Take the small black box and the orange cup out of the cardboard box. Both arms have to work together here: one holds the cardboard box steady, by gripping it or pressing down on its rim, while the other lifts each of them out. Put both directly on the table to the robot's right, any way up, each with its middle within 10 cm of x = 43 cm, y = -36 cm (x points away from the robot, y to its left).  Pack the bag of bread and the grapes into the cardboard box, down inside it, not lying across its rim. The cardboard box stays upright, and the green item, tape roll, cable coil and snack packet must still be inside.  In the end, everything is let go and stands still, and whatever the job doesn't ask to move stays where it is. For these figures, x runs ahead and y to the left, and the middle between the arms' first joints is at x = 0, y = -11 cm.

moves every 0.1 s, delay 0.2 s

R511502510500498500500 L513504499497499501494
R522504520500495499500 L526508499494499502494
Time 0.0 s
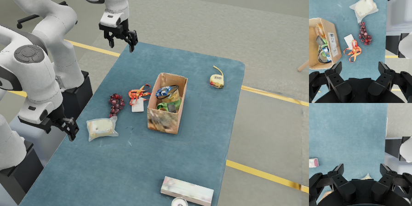C547 R424702396500600499406501535085e312618437 L465702513501600500407501536085e355618556

R530507527500494499500 L536511499492499503495
R520505518500497500500 L525508499495499502500
R518504515500497500494 L522505497495499501493
R522503519499495499494 L524505496494499502494
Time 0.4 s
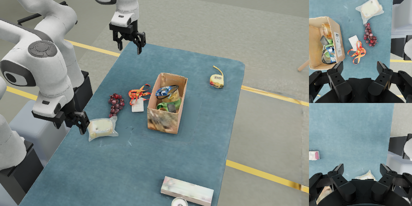C547 R432703404502600498404502529085e317616434 L475706513498600492406501534079e364614553

R529506527499494499495 L534510498493499503494
R521506519500497500500 L526509498495500502500
R519504516500497500500 L523506496495500501494
R522503518500495499500 L524505497494499502494
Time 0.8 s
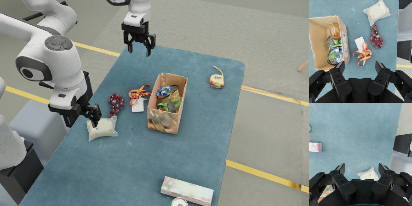C547 R440705412503600497403503522079e323613433 L485709513496599484405501532072e376611551

R528505527500494499500 L534509499493499503500
R521505518500497500500 L526509498495500502500
R519504515500497500494 L523506496494499502493
R522504519500495499494 L524505497493499502493
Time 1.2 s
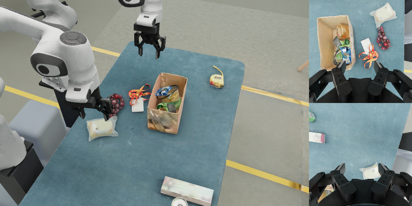C547 R449707420504600497401504516078e331612431 L496712512494597477405501531066e388610548

R528506527499494499500 L534510500493499503500
R521505518500497500500 L525509498496499502500
R519503514500497500500 L523505496495499502494
R522503518500495499500 L525504497493499502494
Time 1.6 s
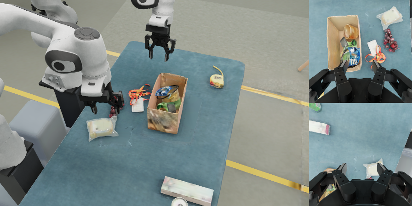C547 R458709429505600497401505509072e340610430 L506715512492595469404501529059e400611544

R528506527499494499500 L534510500492499503500
R521506519499496500500 L525510498495500502500
R519504514499497500494 L522505496495500502493
R522503517500496499494 L525503497494499502493
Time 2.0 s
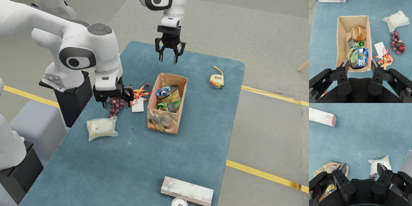C547 R467711437506600497400506502072e349610430 L517718512490591461404501527053e412614540

R528506526500494499495 L534509500492499503500
R521506519499496500500 L525510499495500502500
R519504515499497500500 L519510495494500502494
R521503518499496500500 L518511492493499502494
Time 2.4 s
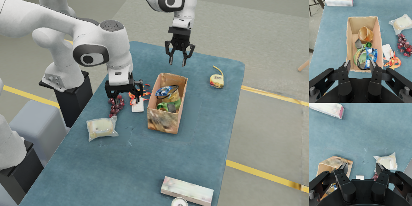C547 R476712445508600497400508496066e359611429 L527721511488587453403501526046e424619537

R528506526500494500500 L524520493491498503500
R521506518499496500500 L519518495494499502500
R520504515499497499494 L509514491494500501500
R521502519499496499494 L503515489494499502500
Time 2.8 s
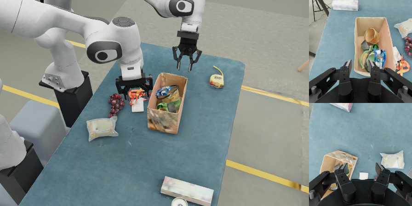C547 R485714453508600497401508489066e368614429 L535728509486582445403500524039e434625536

R528506527500494499500 L503525488493499503500
R521507517500496500500 L503521492495499502500
R519504514499497500500 L503505495
R521502519499496500500 L501495499
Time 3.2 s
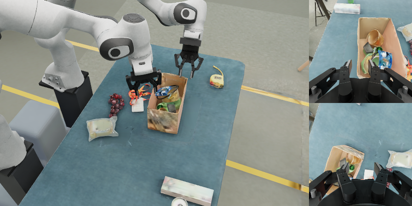C547 R493716461510599497402510482060e378617430 L536736505485577438403499522039e440629535

R528505528499494500500 L500497500
R521507518499496500500 L499502500
R519506514499497500493
R520504518499495499493
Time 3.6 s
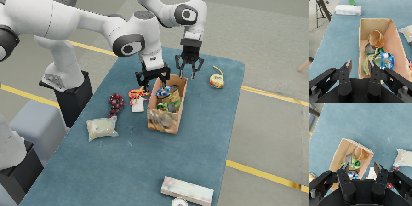C547 R502718469511599497404510476060e387622432 L537735505485576437402499522039e441630535

R527508526500494499495
R520509517500496500500
R517514511499496500500
R515517512499494500500
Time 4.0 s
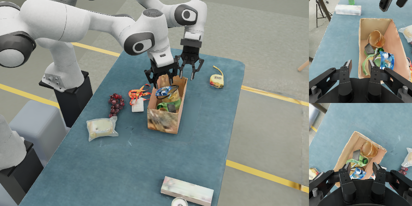C547 R511721477513599498406511469053e395628434 L537736505485576437402499522039e441630535

R517523517499494499500
R514518511500496499500
R508512503499497499500
R502511501499497500500
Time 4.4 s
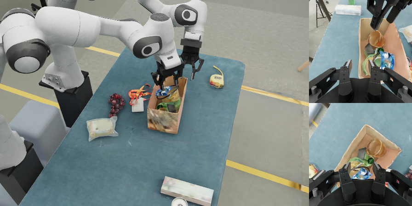C547 R517728483513599498408512462053e403635436 L537736505485576437402499522039e441630535

R501516502
R502515502500498500500
R503510500
R502506501500498499500
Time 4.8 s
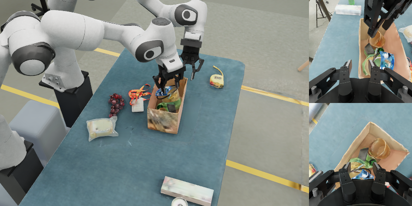C547 R518733484514599498410512459053e405637437 L537736505485576437402499522039e441630535

R502508501
R501509501
R501509500500499500500
R502505500
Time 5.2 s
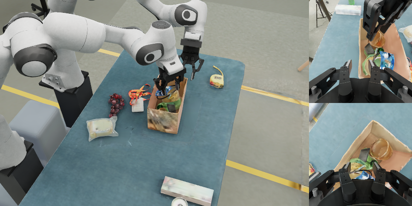C547 R518736484514599498411512457053e406638437 L537736505485576437402499522039e441630535

R501503500
hold
hold
hold
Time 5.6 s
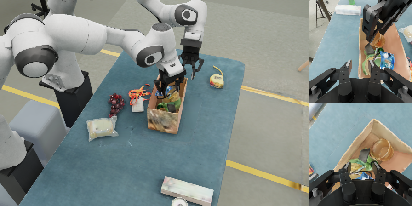C547 R519738484514599498411512456053e407640437 L537736505485576437402499522039e441630535

R501516502 L499505496
R501531504 L499510493
R502541505 L499514490500501499500
R502529503 L500511492
R502523500 L499512491
R501526499 L499515489
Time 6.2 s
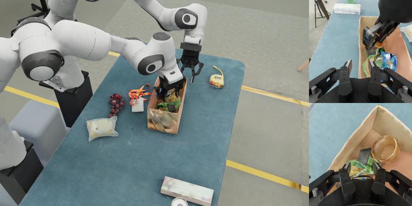C547 R519750485514599499411512456053e410644438 L536739502484576437403499523039e443632534

R500526500 L499514490
R501521501 L500507495
R501511500
R501506500 L500498502
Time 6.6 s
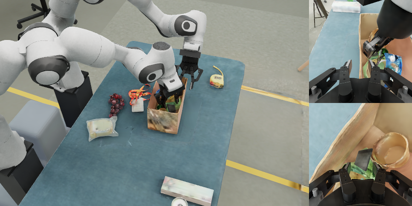C547 R519760485514599499411512456053e413649439 L536745498484576437403499523039e444633533

R500505501
R501500500499501500460 L499500499500500500460
R500500500499501500460 L500499500500500500460
R499500500499500500460 L500499501500500500464
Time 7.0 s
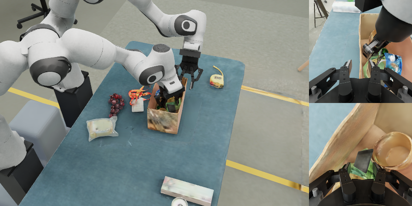C547 R519762485515599498411512456051e414650439 L536744498484576437403499523038e444633533

R500500500500500500461 L500500500500500500473
R500500499500500500466 L500500500500500500482
R500501499500500500466 L500500500500500500491
R499501500500500500466
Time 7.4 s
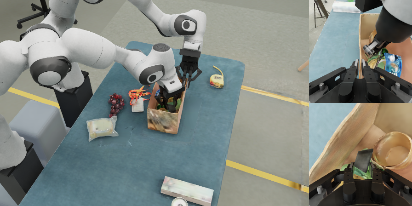C547 R519762485515599498411512456034e414650439 L536744499485576437403499523007e444633533

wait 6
R502489498
R505478495
R505464495
R502459498
R499468501
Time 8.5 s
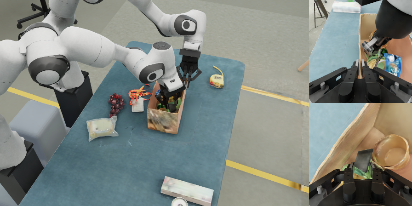C547 R520757484515599497411512457034e413648439 L536744498485576437403499523005e444633533

R500471501
R501472499
R501470499
R500481500
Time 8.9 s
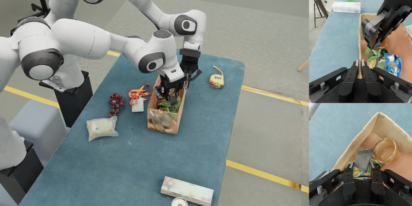C547 R520745484515599497411512457034e409643438 L536744499485576437403499523005e444633533

R500487500
R502489500
R502484500
R501484500
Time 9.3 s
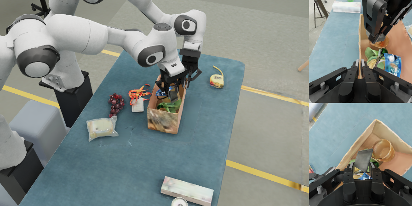C547 R520738484515599497411512457034e407640438 L536744499485576437403499523005e444633533

R500489500
R501490500
R501490500
R501488500
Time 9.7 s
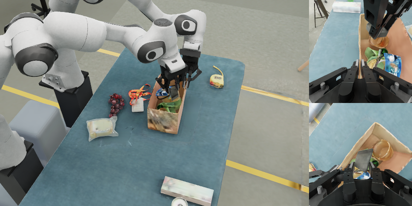C547 R520733484515599497411512457034e406639438 L536744499485576437403500523005e444633533

R500490499
R500493499
R501496500
R501498500
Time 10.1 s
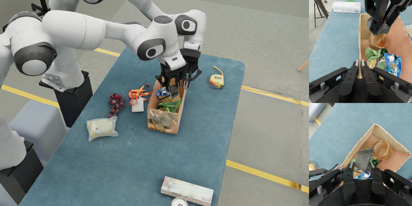C547 R520731484515599497411512457034e406638438 L536744499485576437403500523005e444633533

R501497500
R501497500
R501497500
R500498500
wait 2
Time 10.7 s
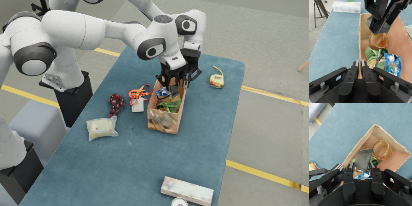C547 R520730484515599498411512457034e405638437 L536744499485576437403500523005e444633533

hold
R489500489500498500490
R479500479499495500490
R471500472500494500490
R481500484500496499490
R483501486500497499490
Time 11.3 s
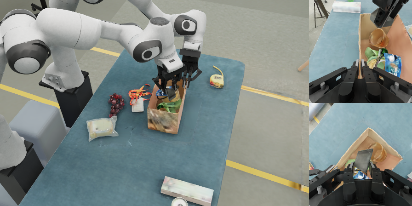C547 R515730478514599497413511452034e402634435 L536744499485576437403500523005e444633533

R480502483499495499490
R473501473499494500490
R481499482500497500490
R483501486500497500490
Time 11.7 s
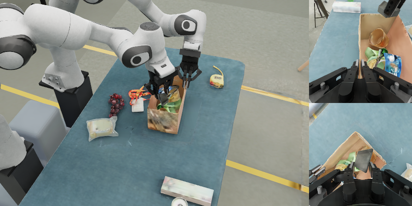C547 R507730471515599497416511446034e394627432 L536744499485576437403500523005e444633533

R480504484500495499490
R473504473500494499490
R482501481500496499490
R484503486500496500490
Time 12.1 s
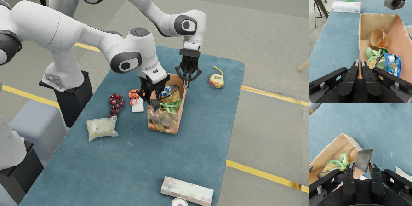C547 R498731463515599498420510441034e387622429 L536744499485576437403500523005e444633533

R481508485500495500490
R473510474500495499490
R482505482500497499490
R484506487500496499490
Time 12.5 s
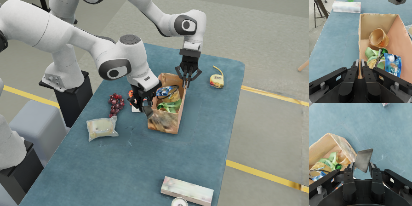C547 R490733454514599498424510436034e380618428 L536744499485576437403500523005e444633533

R482510485499495500490
R475515474499495499490
R483509483500497499490
R485507487500496499490
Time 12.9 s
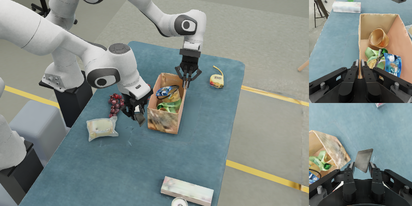C547 R482737447515599498428509431034e374616427 L536744499485576437403500523005e444633533

R482509484499495500490
R475514475499495499490
R484509483500497499490
R485508486500496499490
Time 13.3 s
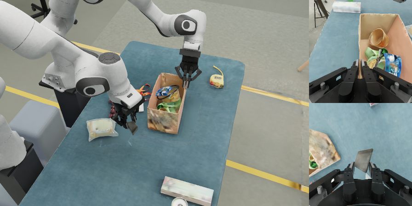C547 R474741439515599498433508426034e370614427 L536744499485576437403500523005e444633533

R483509484500495500490
R474514475499495499490
R484509482500496499490
R486507486500496499490
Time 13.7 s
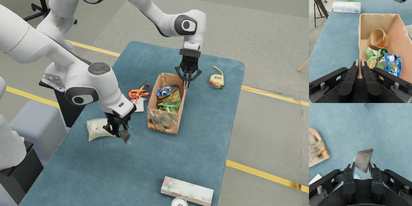C547 R467745432515599498438508422034e366613427 L536744499485576437403500523005e444633533

R483509484500495500490
R474514475499495499490
R483509483499497499490
R486507486499496499490
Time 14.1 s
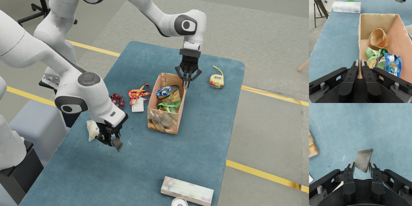C547 R459750424515599499443508418034e364612426 L536744499485576437403500523005e444633533

R484508483499495500490
R474514475499495500490
R483509482500497499490
R486508487500496499490
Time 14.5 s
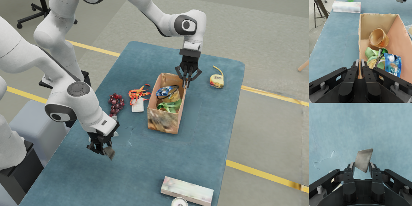C547 R451754417515599498449506414034e362612425 L536744499485576437403500523005e444633533

R484510484500494499490
R475516476499494499490
R484511483499496499490
R494514493
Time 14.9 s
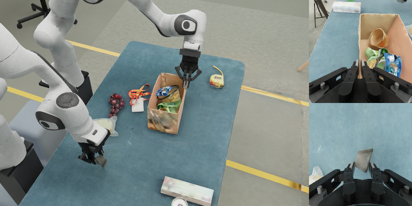C547 R444758409516599499455506411034e362612424 L536744499485576437403500523005e444633533

R499517497
R496522495
R497518494500499499490
R499511496
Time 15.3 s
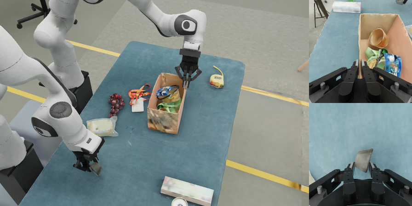C547 R439765406516599499457506410034e367613421 L536744499485576437403500523005e444633533

R499509497
R499507498
R500507499
R502506499
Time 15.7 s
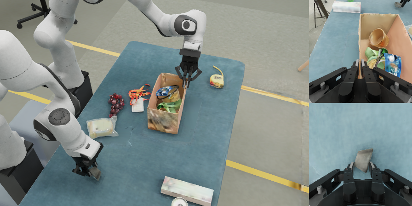C547 R438770404516599499458507409034e374615419 L536744499485576437403500523005e444633533

R502508500
R501508499
R501506499
R501503499
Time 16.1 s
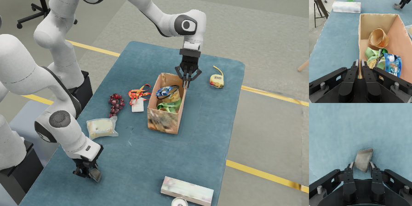C547 R438772404516599499458507409034e377617417 L536744499485576437403500523005e444633533

hold
R501500500499500500518
R501500500499500500518
R501500500500500500518
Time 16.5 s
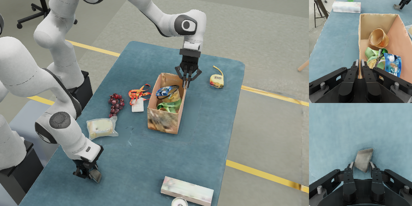C547 R438773404517599499458506409034e378618416 L536744499485576437403500523005e444633533

R500500499500500500511
hold
R501501502
R501500502
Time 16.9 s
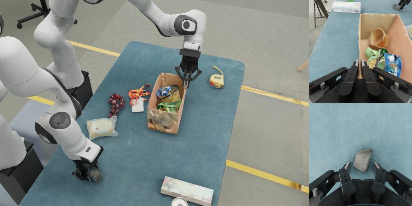C547 R438773403517599499458506409052e378618416 L536744499485576437403500523005e444633533

hold
hold
hold
hold
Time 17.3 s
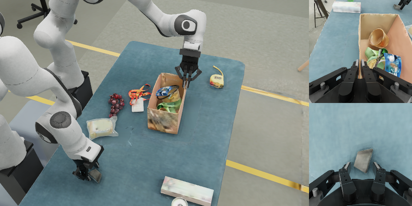C547 R438774404517599499458506409052e377617417 L536744499485576437403500523005e444633533

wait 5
R502479505500499501500
R504458509500498501500
R517449521501495503500
R524460525501493506500
R535473526501493508500
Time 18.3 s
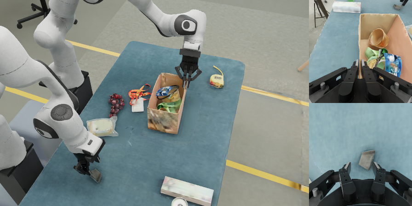C547 R441763407516599499461506408052e369614422 L536744499485576437403500523005e444633533

R538472528502493507500
R534469529502493506500
R533469527501493506500
R535469528501492506500
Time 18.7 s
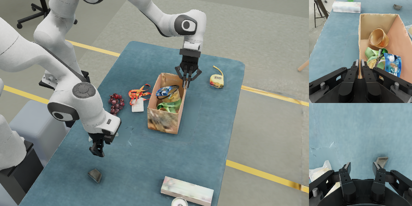C547 R454749418507600502471504404052e362612425 L536744499485576437403500523005e444633533

R536471529501492507500
R532478525502493506500
R528484522501494505500
R525488520501495504500
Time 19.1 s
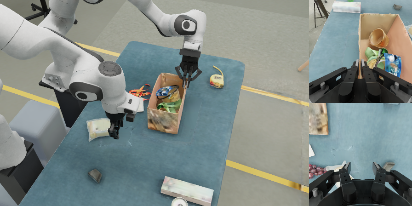C547 R467736430498600504481503402052e366613426 L536744499485576437403500523005e444633533

R515493513501497502500
R517494513501497503500
R520496516501496504500
R530493525501494505500
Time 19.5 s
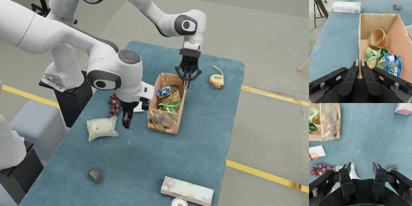C547 R476731438493600505487504401052e374615427 L536744499485576437403500523005e444633533

R520495516500497502500
R516498513500497502491
R519499516501495503491
R530499526501494505494
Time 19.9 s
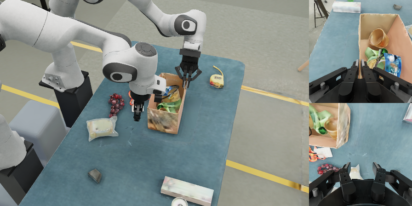C547 R484729445488599505493504400051e383620427 L536744499485576437403500523005e444633533

R521501516500497503500
R518501513500497503500
R519499517501496503500
R530499526502495504500
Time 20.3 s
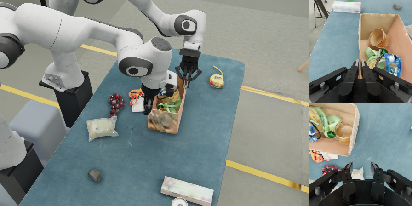C547 R492729453483599504499504400043e393626429 L536744499485576437403500523005e444633533

R521502516501497503500
R518501513500497503491
R521499516500496503491
R530500527501494504494
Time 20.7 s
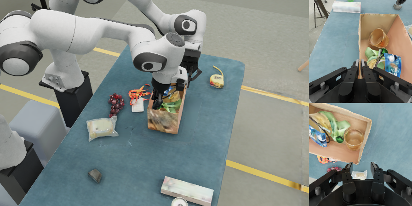C547 R500729460479598505504506400042e402634431 L536744499485576437403500523005e444633533

R520504517501496503500
R518503513501496503494
R520501516501494504494
R525503523501494505500
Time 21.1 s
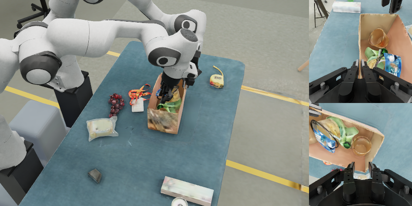C547 R509730468475597504510506401033e412647435 L536744499485576437403500523005e444633533

R520508518501496504500
R509517509501496503500
R502522505501495503500
R500529507501495504500e508548512
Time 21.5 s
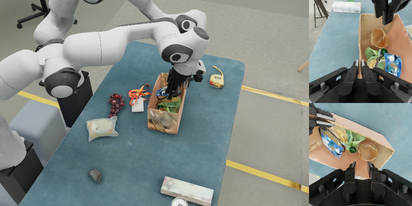C547 R515733475469595503517508402028e421667442 L536744499485576437403500523005e444633533

R501520506501496502500e505541510
R500512501
R497508499
R496513500
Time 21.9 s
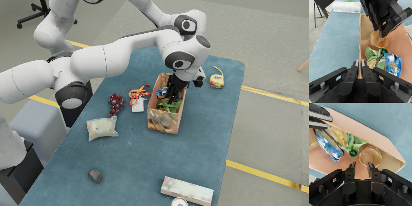C547 R515742477465594502522510403028e424682445 L536744499485576437403500523005e444633533

R497515501
R496510500
R496506500
R499509501
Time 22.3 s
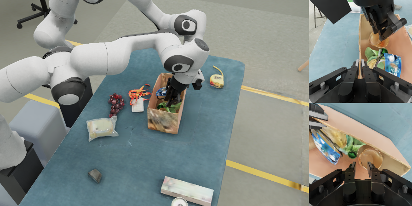C547 R514746477465594501522509403028e423675443 L536744499485576437403500523005e444633533

R498510501
R498508500
R499504501
R500502501
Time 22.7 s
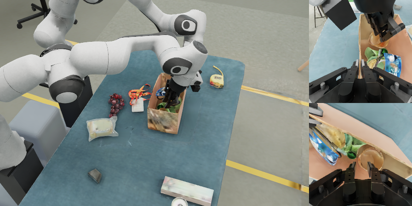C547 R513749477465594501523509403028e423672442 L536744499485576437403500523005e444633533

hold
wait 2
R496515502
R492530503
R492528503
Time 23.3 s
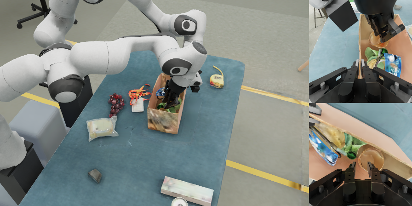C547 R512750477465594501522510403028e422670441 L536744499485576437403500523005e444633533

R495518501
R498508500
R498507499
R499506500
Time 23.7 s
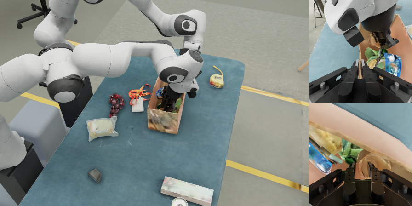C547 R510759478465594502522510403028e422669440 L536744499485576437403500523005e444633533

R501500500500500500472
R501498500500500500472
R499500500500500500476
R500502500500500500485
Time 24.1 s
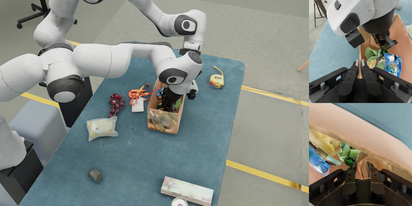C547 R510761478465594502522510403020e422669440 L536744499485576437403500523005e444633533

R501502497499500500493
R501501497500500500493
R500501497500500500493
R500501497
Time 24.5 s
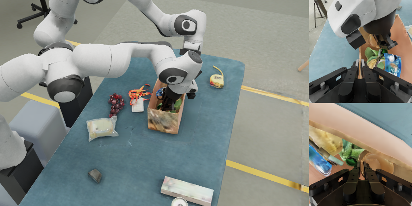C547 R509761479465594502522511403007e422669440 L536744498485576437403500523005e444633533

R500501498
R500501498
R500501498
R502487499
R503473499
R505453501499500499494
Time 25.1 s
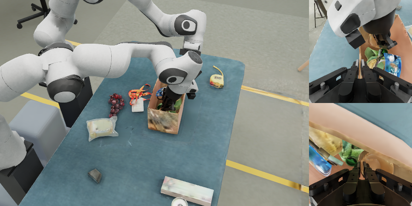C547 R510761479465594503522511403007e422669440 L536744498485576437403500523004e444633533

R504443503
R503442505498500493493
R503446506498500487494
R500446505497500483494
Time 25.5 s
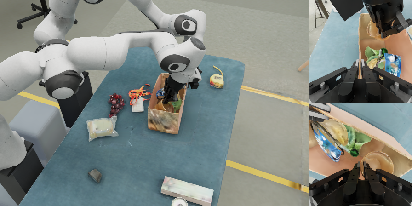C547 R512743478468595501522509403007e420663440 L536744498485576437403500523004e444633533

R498445504498500485494
R500470503499500491494
R499494503
R500509503
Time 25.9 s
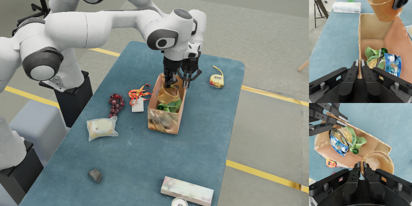C547 R514720479488599498524500403007e410644439 L536744498485576437403500523004e444633533

R502503504
R500494504
R498497504
R499503502
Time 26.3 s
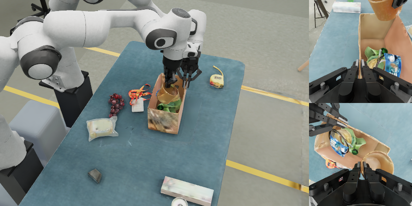C547 R514720479490599497524500403007e409643438 L536744498485576437403500523004e444633533

R501504501
hold
R500498500
hold
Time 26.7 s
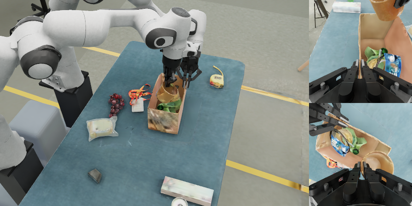C547 R514721479489599498524500403007e409642439 L536744498485576437403500523004e444633533

hold
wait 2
R491500488500501498494
R483500475500503496494
R477500466500504494494
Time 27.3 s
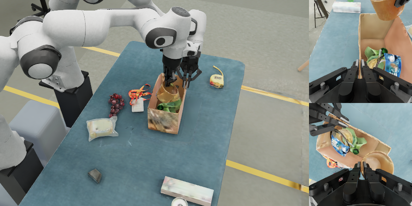C547 R513720479489599498524500403007e408641438 L536744498485576437403500523004e444633533

R485501480500502496494
R487503485500502496494
R486503481500503495494
R479501467500504494494
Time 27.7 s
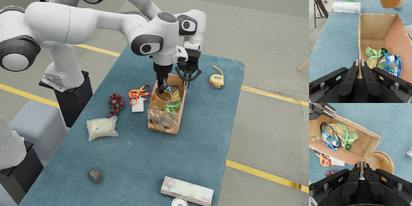C547 R506720469495600498520499402007e397629433 L536744498485576437403500523004e444633533

R484499478500502496494
R487502483500502496494
R487505481500502495494
R479504468500503494494
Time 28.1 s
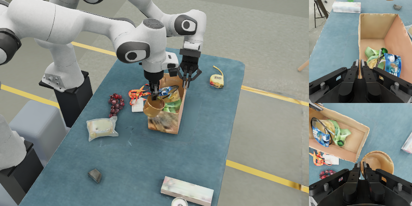C547 R500720459501600498515497401007e387622430 L536744498485576437403500523004e444633533

R485501479500502496494
R488505485500502496494 L500501500500500500531
R487511482500503495494 L500501500500500500531
R480513469500504493494 L500500500500500500528
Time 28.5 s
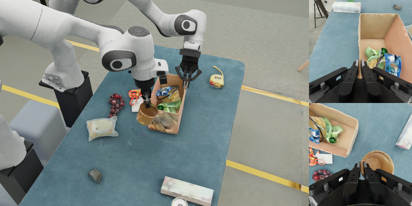C547 R494721450507600497511496401007e378617428 L536744499485576437403500523006e444633533

R485507479500502495494 L501496496499500500519
R490508487500501496494 L502481501499500500511
R490514485500502496494 L502470508
R484520474500504494494 L502461514
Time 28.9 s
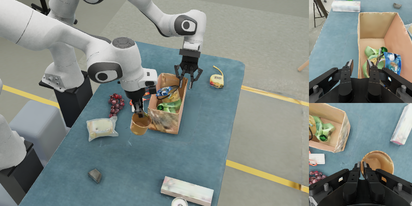C547 R488725441514599497507496400006e371614427 L536744499485577438403500524034e443632533

R487514480499502495494 L501474511
R489512485499502496494 L488489503505499500500
R489515483499503495494 L476495498509498500500
R483521474499503494494 L467488497511498498500
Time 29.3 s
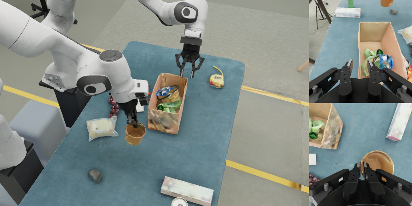C547 R483732433520598496503495400006e368613426 L536732503485577438403500523035e438628535

R488514482500502496494 L479489500507499499500
R491511486500502496494 L479499502508499499500
R491512484500502495494 L473505499510498499500
R483521475499503494494 L461501493512498498500
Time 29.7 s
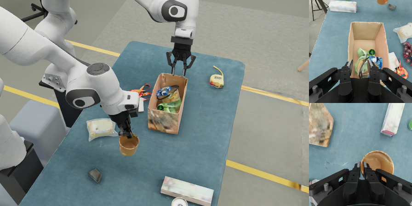C547 R477738425525597495498495400006e367613425 L527729503487584447402498521035e427620535

R487516482499502496494 L471496495508498498500
R492513486499502496494 L476500499508498499500
R492515484500503495494 L473504499510498499500
R485523476500503493494 L462502493513498498500
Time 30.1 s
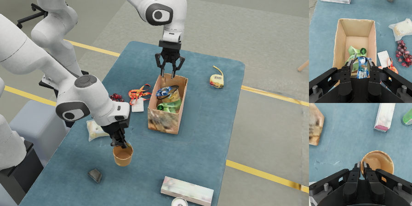C547 R472744417531595493494494400006e367613423 L515729501489590459402497519035e415615536

R489517483500502495494 L472498494509498498500
R496519492 L476502498509498498500
R501523497 L474506498510498499500
R498531496500500499494 L463506492513498498500
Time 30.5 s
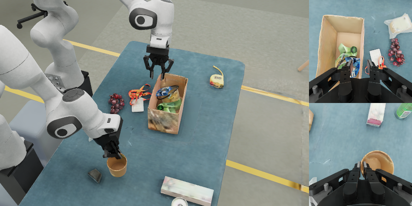C547 R467752410537593492490495401006e372615420 L503730499492596472401496516035e405612539

R498523494 L476501494507499498500
R501509497 L492500500503499498500
R501506500 L488505500506498499514
R501508499e514508513 L472509493511498499514
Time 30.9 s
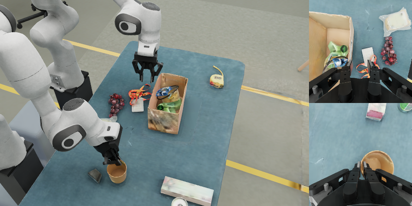C547 R466761408538592492490495401006e383619423 L492731497494598484401496514035e398611541

R501512501e518510516 L462509487513498498511
R502508500 L476505493508499498500
R503502499 L480507497508499498510
R500499500 L476510494510498498510
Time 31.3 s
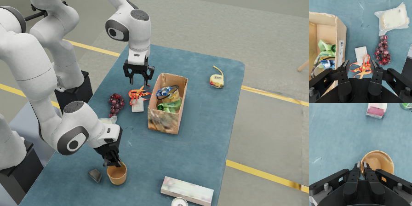C547 R466764408538592492490495401006e387622426 L481734494495600497401495511049e394610541

L466512489513498498507
L476507492508498498500
R500501501500500500529 L481509497509498498511
R500500501500500500529 L478514498511498498511
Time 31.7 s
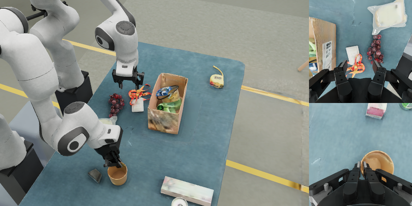C547 R466764408538592491490495401006e388622427 L471739490497599511400496509059e392610539

R500500501500500500527 L469519492514498498508
R500500500500500500517 L475524493514497498500
R500500500500500500508 L485526501514497498500
L490526502512498498500
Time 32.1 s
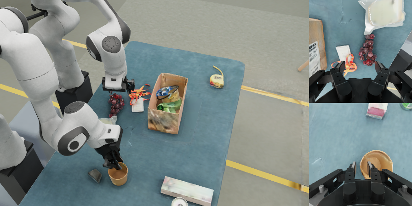C547 R466764408538592492490495401031e388622427 L460745489499596526400497505070e393611536

L494514499507499499500
L498509501505499499500
L501510503505499499500
L500515504506499499500
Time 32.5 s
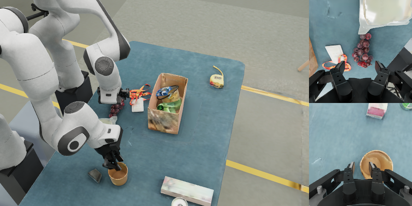C547 R466764408538592492490495401035e388622427 L456753489499592540400498502070e401612528

L499513501504499499500
L501507500503499499500
L500505501503500499500
L500507501503500499500
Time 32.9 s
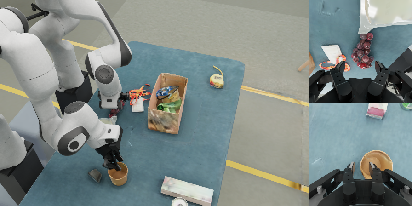C547 R466764408538592492490495401035e388622427 L455758491499589545400499501070e406614525

L500508500503499499500
L500507501503499500500
L500505500
hold
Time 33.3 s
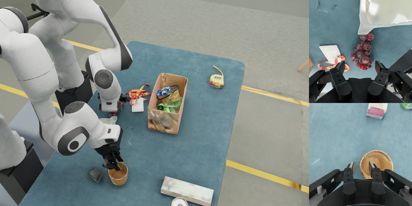C547 R466764408538592492490495401035e388622427 L455761491500587549400499500070e409615523

hold
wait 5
R494487500 L500511503
R488473501 L500522507
R485465501 L500528508
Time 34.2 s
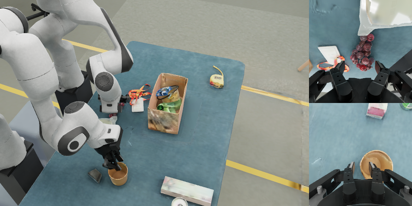C547 R466764408538592492490495401035e386621426 L455762491500587550400499500070e411616521

R486474498500498506512 L501524507
R489489499501496514512 L502516504
R490493497501494520522e477493510 L501509501
R483487495502493524513e474492509 L500505500
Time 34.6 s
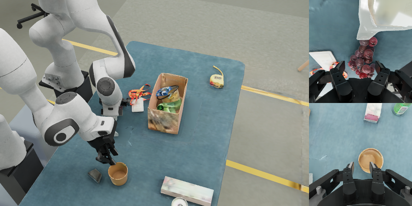C547 R463753408537592491490494401042e370614420 L455771494499587550400499500070e416619518

R478483496504492526525e475493506 L501501499500500499460
R482483500505492524515e486496503 L501500500500500499460
R492486497503494519525 L500501501500500500460
R494493491500495516518 L500501501500500500460
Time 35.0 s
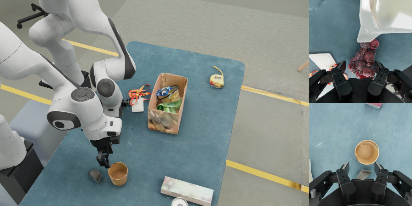C547 R457749405511599493500493400064e365613422 L455773494500587550400500500062e418620518

R495498496501497510510 L500501501500500500460
R501497500 L499501500500500500460
L501487504500500500460
R498501501 L503474508
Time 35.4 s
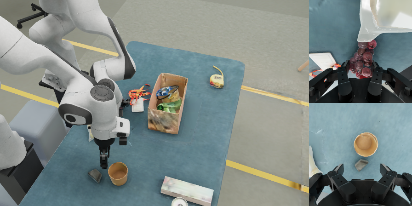C547 R455746403493600494506495400085e366613422 L455773495500587550400500500048e417619518

L503471509
L502474505
L499482502
L500481501
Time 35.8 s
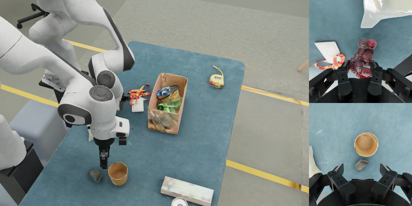C547 R455746404493600495506495400085e366613422 L456764497501587550400501500048e411616523

L501481501
L499486501
L499490501
L499491501
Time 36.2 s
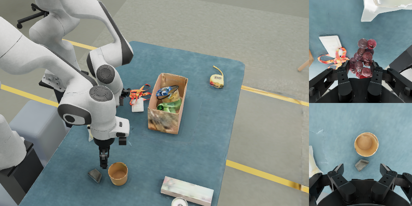C547 R455746404493600495506495400085e366613422 L457758498500587550400500500048e406614526

L500490501
L500490501
L500490500
L499493500
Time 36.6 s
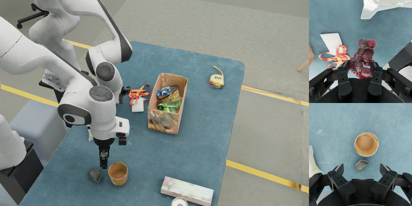C547 R455746404493600495506495400085e366613422 L457755498500587550400500500048e403613528

L499496500
L499498500
L500498500
L500498500
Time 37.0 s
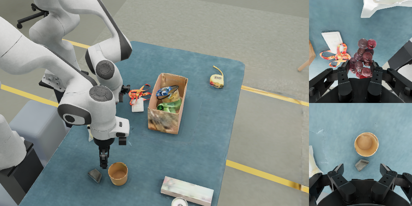C547 R455746404493600495506495400085e366613422 L457753498500587550400500500048e402612529

L500498500
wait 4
L503489498499492498490
L507479497499484495490
L511471497499482494490
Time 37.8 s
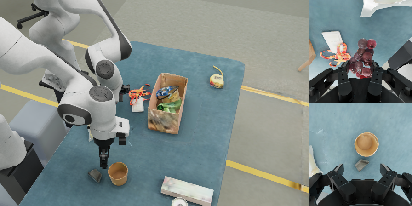C547 R455746404493600495506495400085e366613422 L457753498500587550400501498048e401612529

L509474498499483494490
L507477498498482495490
L509476498498482494490
L511475497498482494490
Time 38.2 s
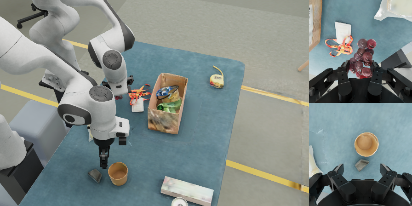C547 R455746404493600495506495400085e366613422 L460742497494588547404509473048e397611532

L510477497499482494490
L510480497499482495490
L513481496499482494490
L515483495499482494490
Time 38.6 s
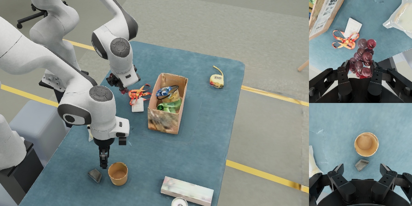C547 R455746404493600495506495400085e366613422 L464732495490590543416516448048e394611535

L515485495499482494490
L517488495498482495490
L519490495498482495490
L521492494499482494490
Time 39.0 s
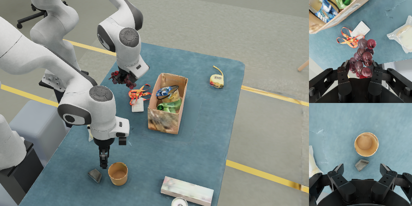C547 R455746404493600495506495400085e366613422 L470725493487592538435521427048e395611535

L521493493499482494490
L522496492499482494490
L524498493499482495490
R498503515500499503500 L523500494499484495490
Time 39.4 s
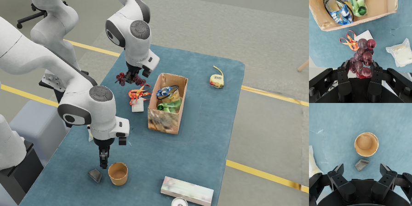C547 R455746404493600495506495400085e366613422 L479722491486594532458524412048e399611534

R496505530500499505500 L520501493499487496490
R497506538500499506500 L517501494499488496490
R499506535500499505500 L518501494499488496490
R497506531500499505500 L520501495499488495490
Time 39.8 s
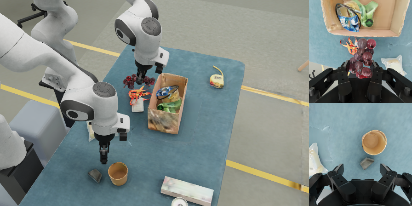C547 R453748412489599495508496400085e367613423 L487721489486595528480525405048e404612532

R497506532500499505500 L519501495499488496490
R497506535500499505500 L519501495499488496490
R498506534500499506500 L519501494499487496490
R498506532500499506500 L519502494499488496490
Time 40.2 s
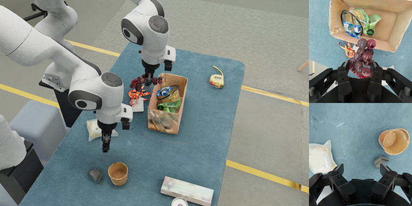C547 R451750425482598495510497401085e370614426 L494721486487596524498524403048e409614531

R498506534500499506500 L518502494499488496490
R498506534500498505500 L519501495499487495490
R497506533500498505500 L519501495499488495490
R497507534499499505500 L518501495499488496490
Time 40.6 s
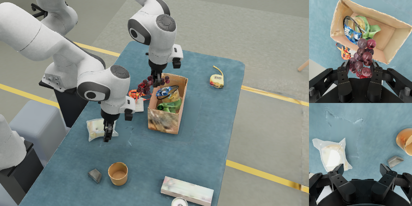C547 R450752439474596495513498401085e374616429 L501721484488597520517522404048e413615529

R497507533499499506500 L518502495499488496490
R498507533500499506500 L518502495499488496490
R498517526500499504500 L518506495499489496490
R498528518500500503500 L518509495500489497490
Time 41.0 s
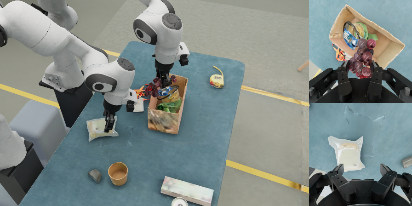C547 R447755453467594493516499401085e380618433 L509721482491598517535519408048e417617528

R497527510 L514510496500492497490
R501513505 L507520498500497498490
R503498501 L501530500
R501496499 L500528501
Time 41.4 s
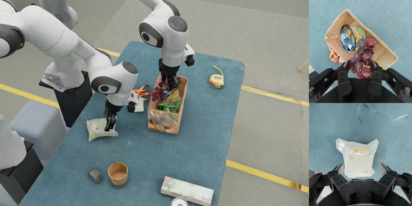C547 R446764460463593494516500401085e387622437 L514724481493599515547517413048e421619526

L503529501
R500503499 L503527501
L501525501
L501530500
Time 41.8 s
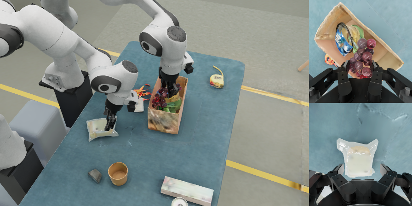C547 R446763460463593494516500401085e387622437 L514735481493599515547516413048e424621525

L502527500
L502525501
L502524501
L502518501
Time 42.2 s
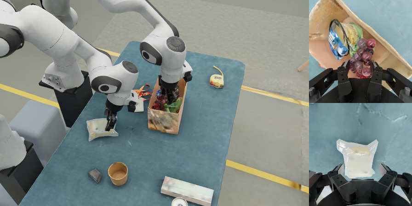C547 R446763460463593494516500401085e387622437 L514746481493599515547516413048e428624523

L501518501
L501518500
L502513501
L502506501
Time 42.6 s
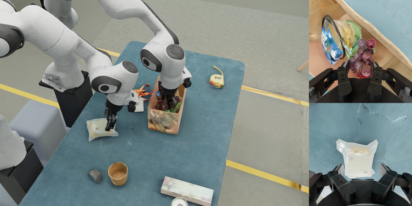C547 R446763460463593494516499401085e387622437 L514754481493599515547516413048e432626521

L501505501
L501508501
L501510501
L502512501
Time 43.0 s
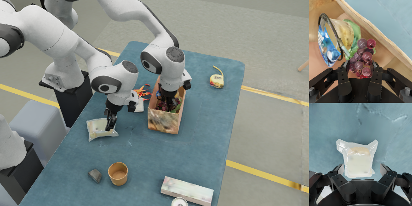C547 R446763460463593493516499401085e387622437 L514756480493599515547516413048e433627521

L502512502
L502507502
L502505501
L502504501
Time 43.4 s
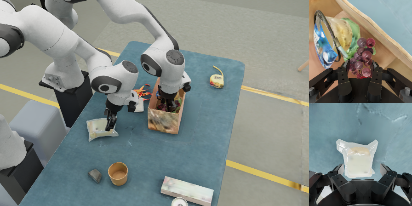C547 R446763460463593493516499401085e387622437 L514759480493599515547516413048e434628520

L502504501501500500514
L502504502500500500512
L502503502500500499512
L501502501500500499506
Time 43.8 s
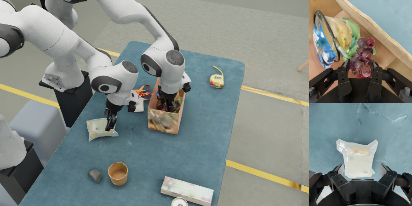C547 R446763460463593493516499401085e387622437 L514760480493599515547517413051e434628520

hold
hold
hold
hold
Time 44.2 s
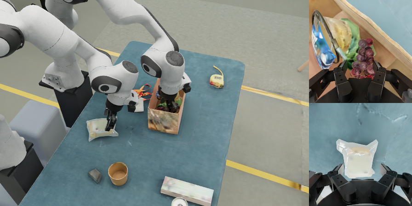C547 R446763460463593493516499401085e387622437 L514761481493599515547516413060e435629519

hold
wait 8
R499514504 L500485500
R499529508 L500471500
R499526507 L500474500
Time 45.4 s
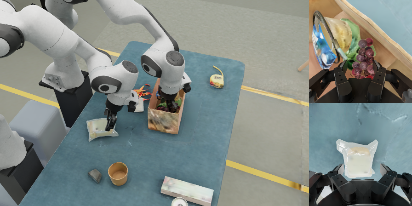C547 R446764460463593493516499401085e388623437 L514760481493599515547516413060e434628520

R500514503 L500476500
R501502499 L500478499
R499506499 L501464499
R498509499 L500472500
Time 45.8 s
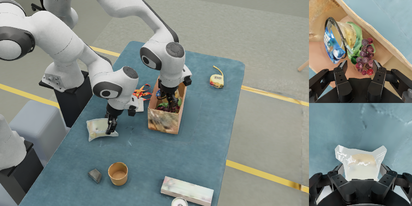C547 R446772462463593493516499401085e393627439 L514750481494599515547516413060e430625522

R500505500 L500479507
L502481513
L504468518
R500499500500500500460 L505473525
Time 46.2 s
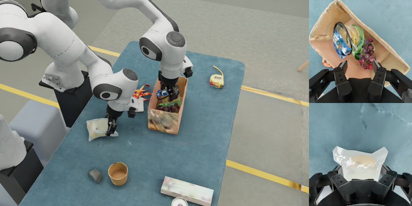C547 R446774462463593493516499401085e394627439 L515738482493599515547517413060e425621524

R500499500500500500460 L505490530
R500499500500500500460 L507501536
R500499500500500500460 L505499524
R500500500500500500460 L505494522
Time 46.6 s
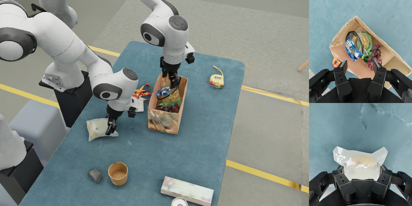C547 R446774462463593493516499401067e393627439 L516730493493599515547517414060e421618529

R500501500500500500460 L504496525
R500501500500500500460 L507498537
R500501500500500500460 L506498527
L505497521
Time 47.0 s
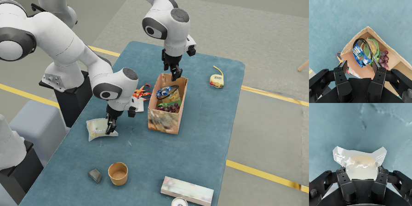C547 R446774462463593493516499401060e393627439 L518728505493599515547517414060e419617531

L504498524
L507496538
L506497528
R500488500 L505498522
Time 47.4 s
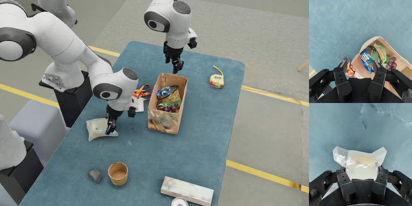C547 R446774462463593493516499401060e393627439 L520727516493599515547517414060e418616534

R500475500 L505498523
R500466500 L508497535
R499473500 L506497528
R498482500 L504498517
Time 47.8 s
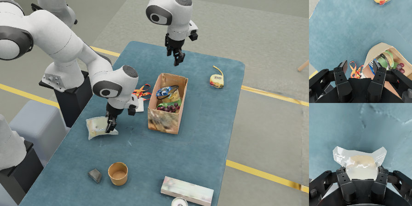C547 R446769462463593493516499401060e391625438 L522726528493599515547517414060e418616537

R498486501 L504498513
R499481501 L505498518
R499482501 L505498516
R499488500 L503499510
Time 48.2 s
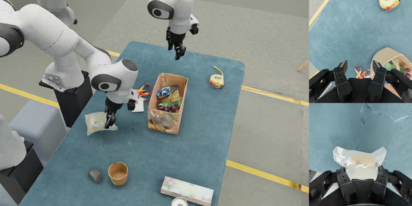C547 R446761462463593493516499401060e386622437 L523725536493599515547516414060e418616538

R499491500 L503499507
R499491501 L503499508
R499489501 L503499508
R499490501 L503500507
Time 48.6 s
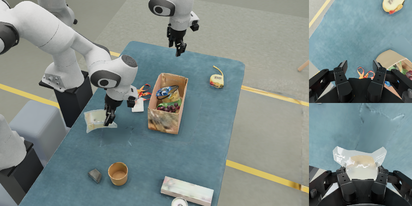C547 R446758462463593493516499401060e383620436 L524724541493599515547516413060e418616539

R499490501 L503500508
R499493501 L503500506
R499495501 L502500503
R499497501
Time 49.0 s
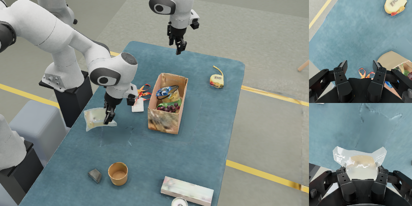C547 R446755462463593493516499401060e382620436 L525724543493599515547516413060e418616540

R499497501
R499497501
R499497501
R499497501
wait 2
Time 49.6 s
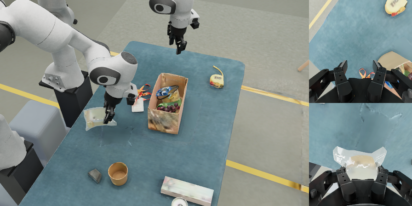C547 R446754462463593493516499401060e381619436 L525724544493599515547516413060e418616540

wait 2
R509483502503493497490
R518465505505486495490
R523452506505483493490
R520455506505483494490
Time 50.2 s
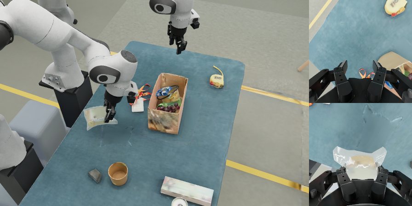C547 R448750463466594494523502403060e380618435 L525724544493599515547516413060e418616540

R523466506505484494490
R527470506505484494490
R530475507504484495490
R531481508504485495490
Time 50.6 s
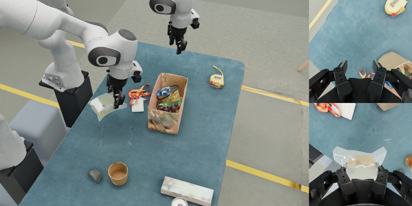C547 R458733466477597494547506412060e372615434 L525724544493599515547516413060e418616540

R522491506503490497490
R525496506503491497490
R529496508504488496490
R530495509504490496490
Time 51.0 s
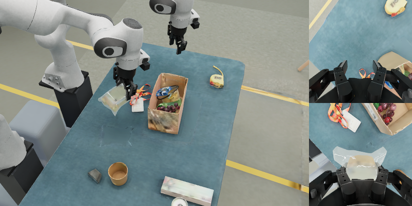C547 R468726469484599496563507423060e375616434 L525724544493599515547516413060e418616540

R529498508503490496490
R531501509503488496490
R532501510503490496490
R533501508503490497490
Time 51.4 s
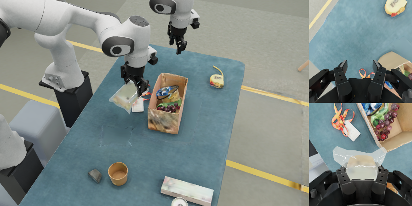C547 R480724473490600500575507435060e380619435 L525724544493599515547516413060e418616540

R534500508504488496490
R532499509504489496490
R531501510504490496490
R533500511504488495490
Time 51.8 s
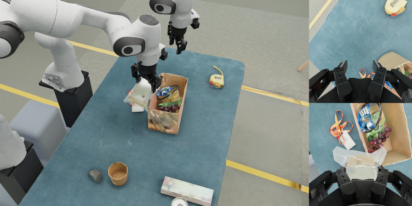C547 R493724477496600504585506448060e388623437 L525724544493599515547516413060e418616540

R532499510504489496490
R532501509504489496490
R533502510505487496490
R526501508504490496490
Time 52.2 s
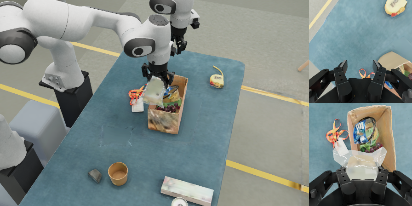C547 R505724481501600509593503463060e396629437 L525724544493599515547516413060e418616540

R517514504502495499490
R510525502
R507535500
R504536496
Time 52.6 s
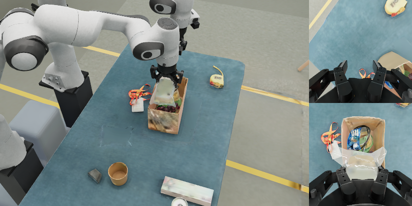C547 R514728484503599514597501474060e402634437 L525724544493599515547516413060e418616540

R500522495
R500516496
R501515497
R501519496
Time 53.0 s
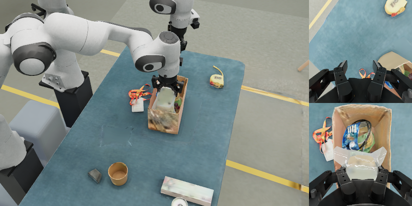C547 R515740483503599514597501474060e406639438 L525724544493599515547516413060e418616540

R501517496
R501511497
R501505499
R501505499
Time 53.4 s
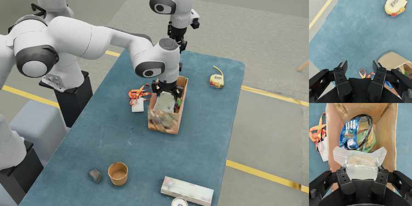C547 R515746482503599514597501474060e408640438 L525724544493599515547516413060e418616540

R501506499
R501509499
R501509499
R502509499
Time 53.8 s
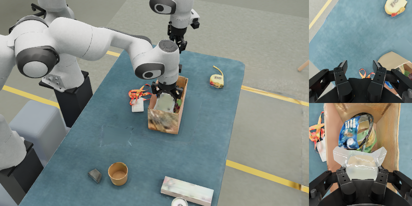C547 R515748482503599514597501474060e408641438 L525724544493599515547516413060e418616540

R501505499
R501502499
hold
hold
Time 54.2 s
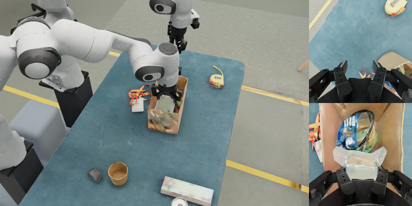C547 R515751482503599514597501474060e409642438 L525724544493599515547516413060e418616540

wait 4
R501500500500500499514
R500500500500500499511
R500500500500500500511
R499500500500500500505
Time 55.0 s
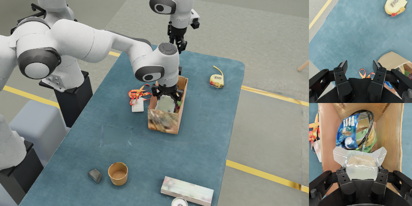C547 R515751482504599514597500475063e409642438 L525724544493599515547516413060e418616540

hold
hold
hold
hold
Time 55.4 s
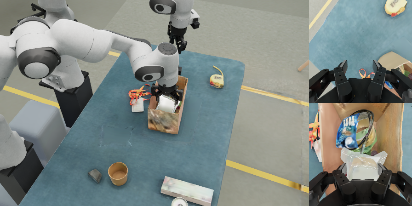C547 R515751482504599514597500475071e408642438 L525724544493599515547516413060e418616540

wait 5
R500488500
R500476500
R500462500
R499459500
R498459494
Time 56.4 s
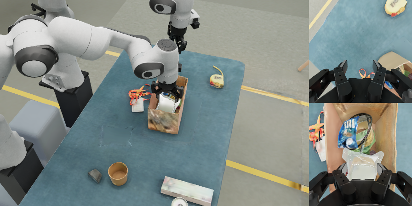C547 R515744482504599513597499475071e407639437 L525724544493599515547516413060e418616540

R495459488
R492462477
R489466471
R492484481
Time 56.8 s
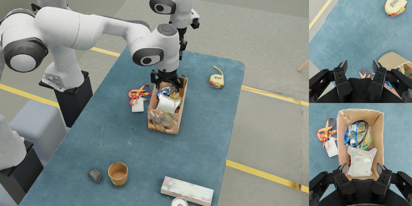C547 R514727478504599513597499474071e401633436 L525724544493599515547516413060e418616540

R497497495
R500505506
R501503503
R501498497
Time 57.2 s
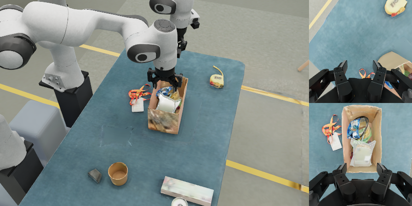C547 R512721472504599514597500475071e397629433 L525724544493599515547516413060e418616540

R500498498
R499501501
R500501501
hold
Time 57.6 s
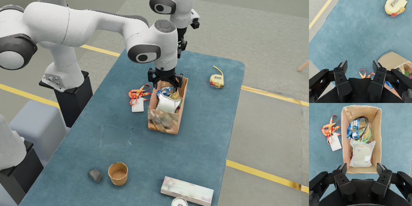C547 R512721472504599514597500475071e397629433 L525724544493599515547516413060e418616540

hold
hold
hold
hold
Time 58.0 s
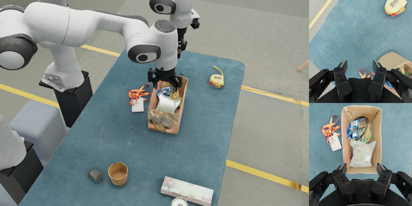C547 R512721472504599514597500475071e397629433 L525724544493599515547516413060e418616540

hold
hold
hold
hold
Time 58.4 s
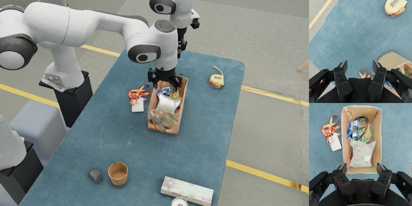C547 R512721472504599514597500475071e397629433 L525724544493599515547516413060e418616540

hold
hold
hold
hold
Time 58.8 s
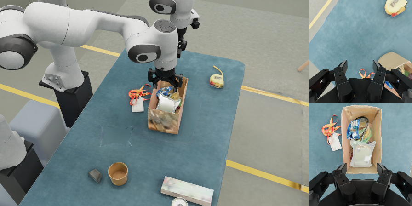C547 R512721472504599514597500475071e397629433 L525724544493599515547516413060e418616540

done
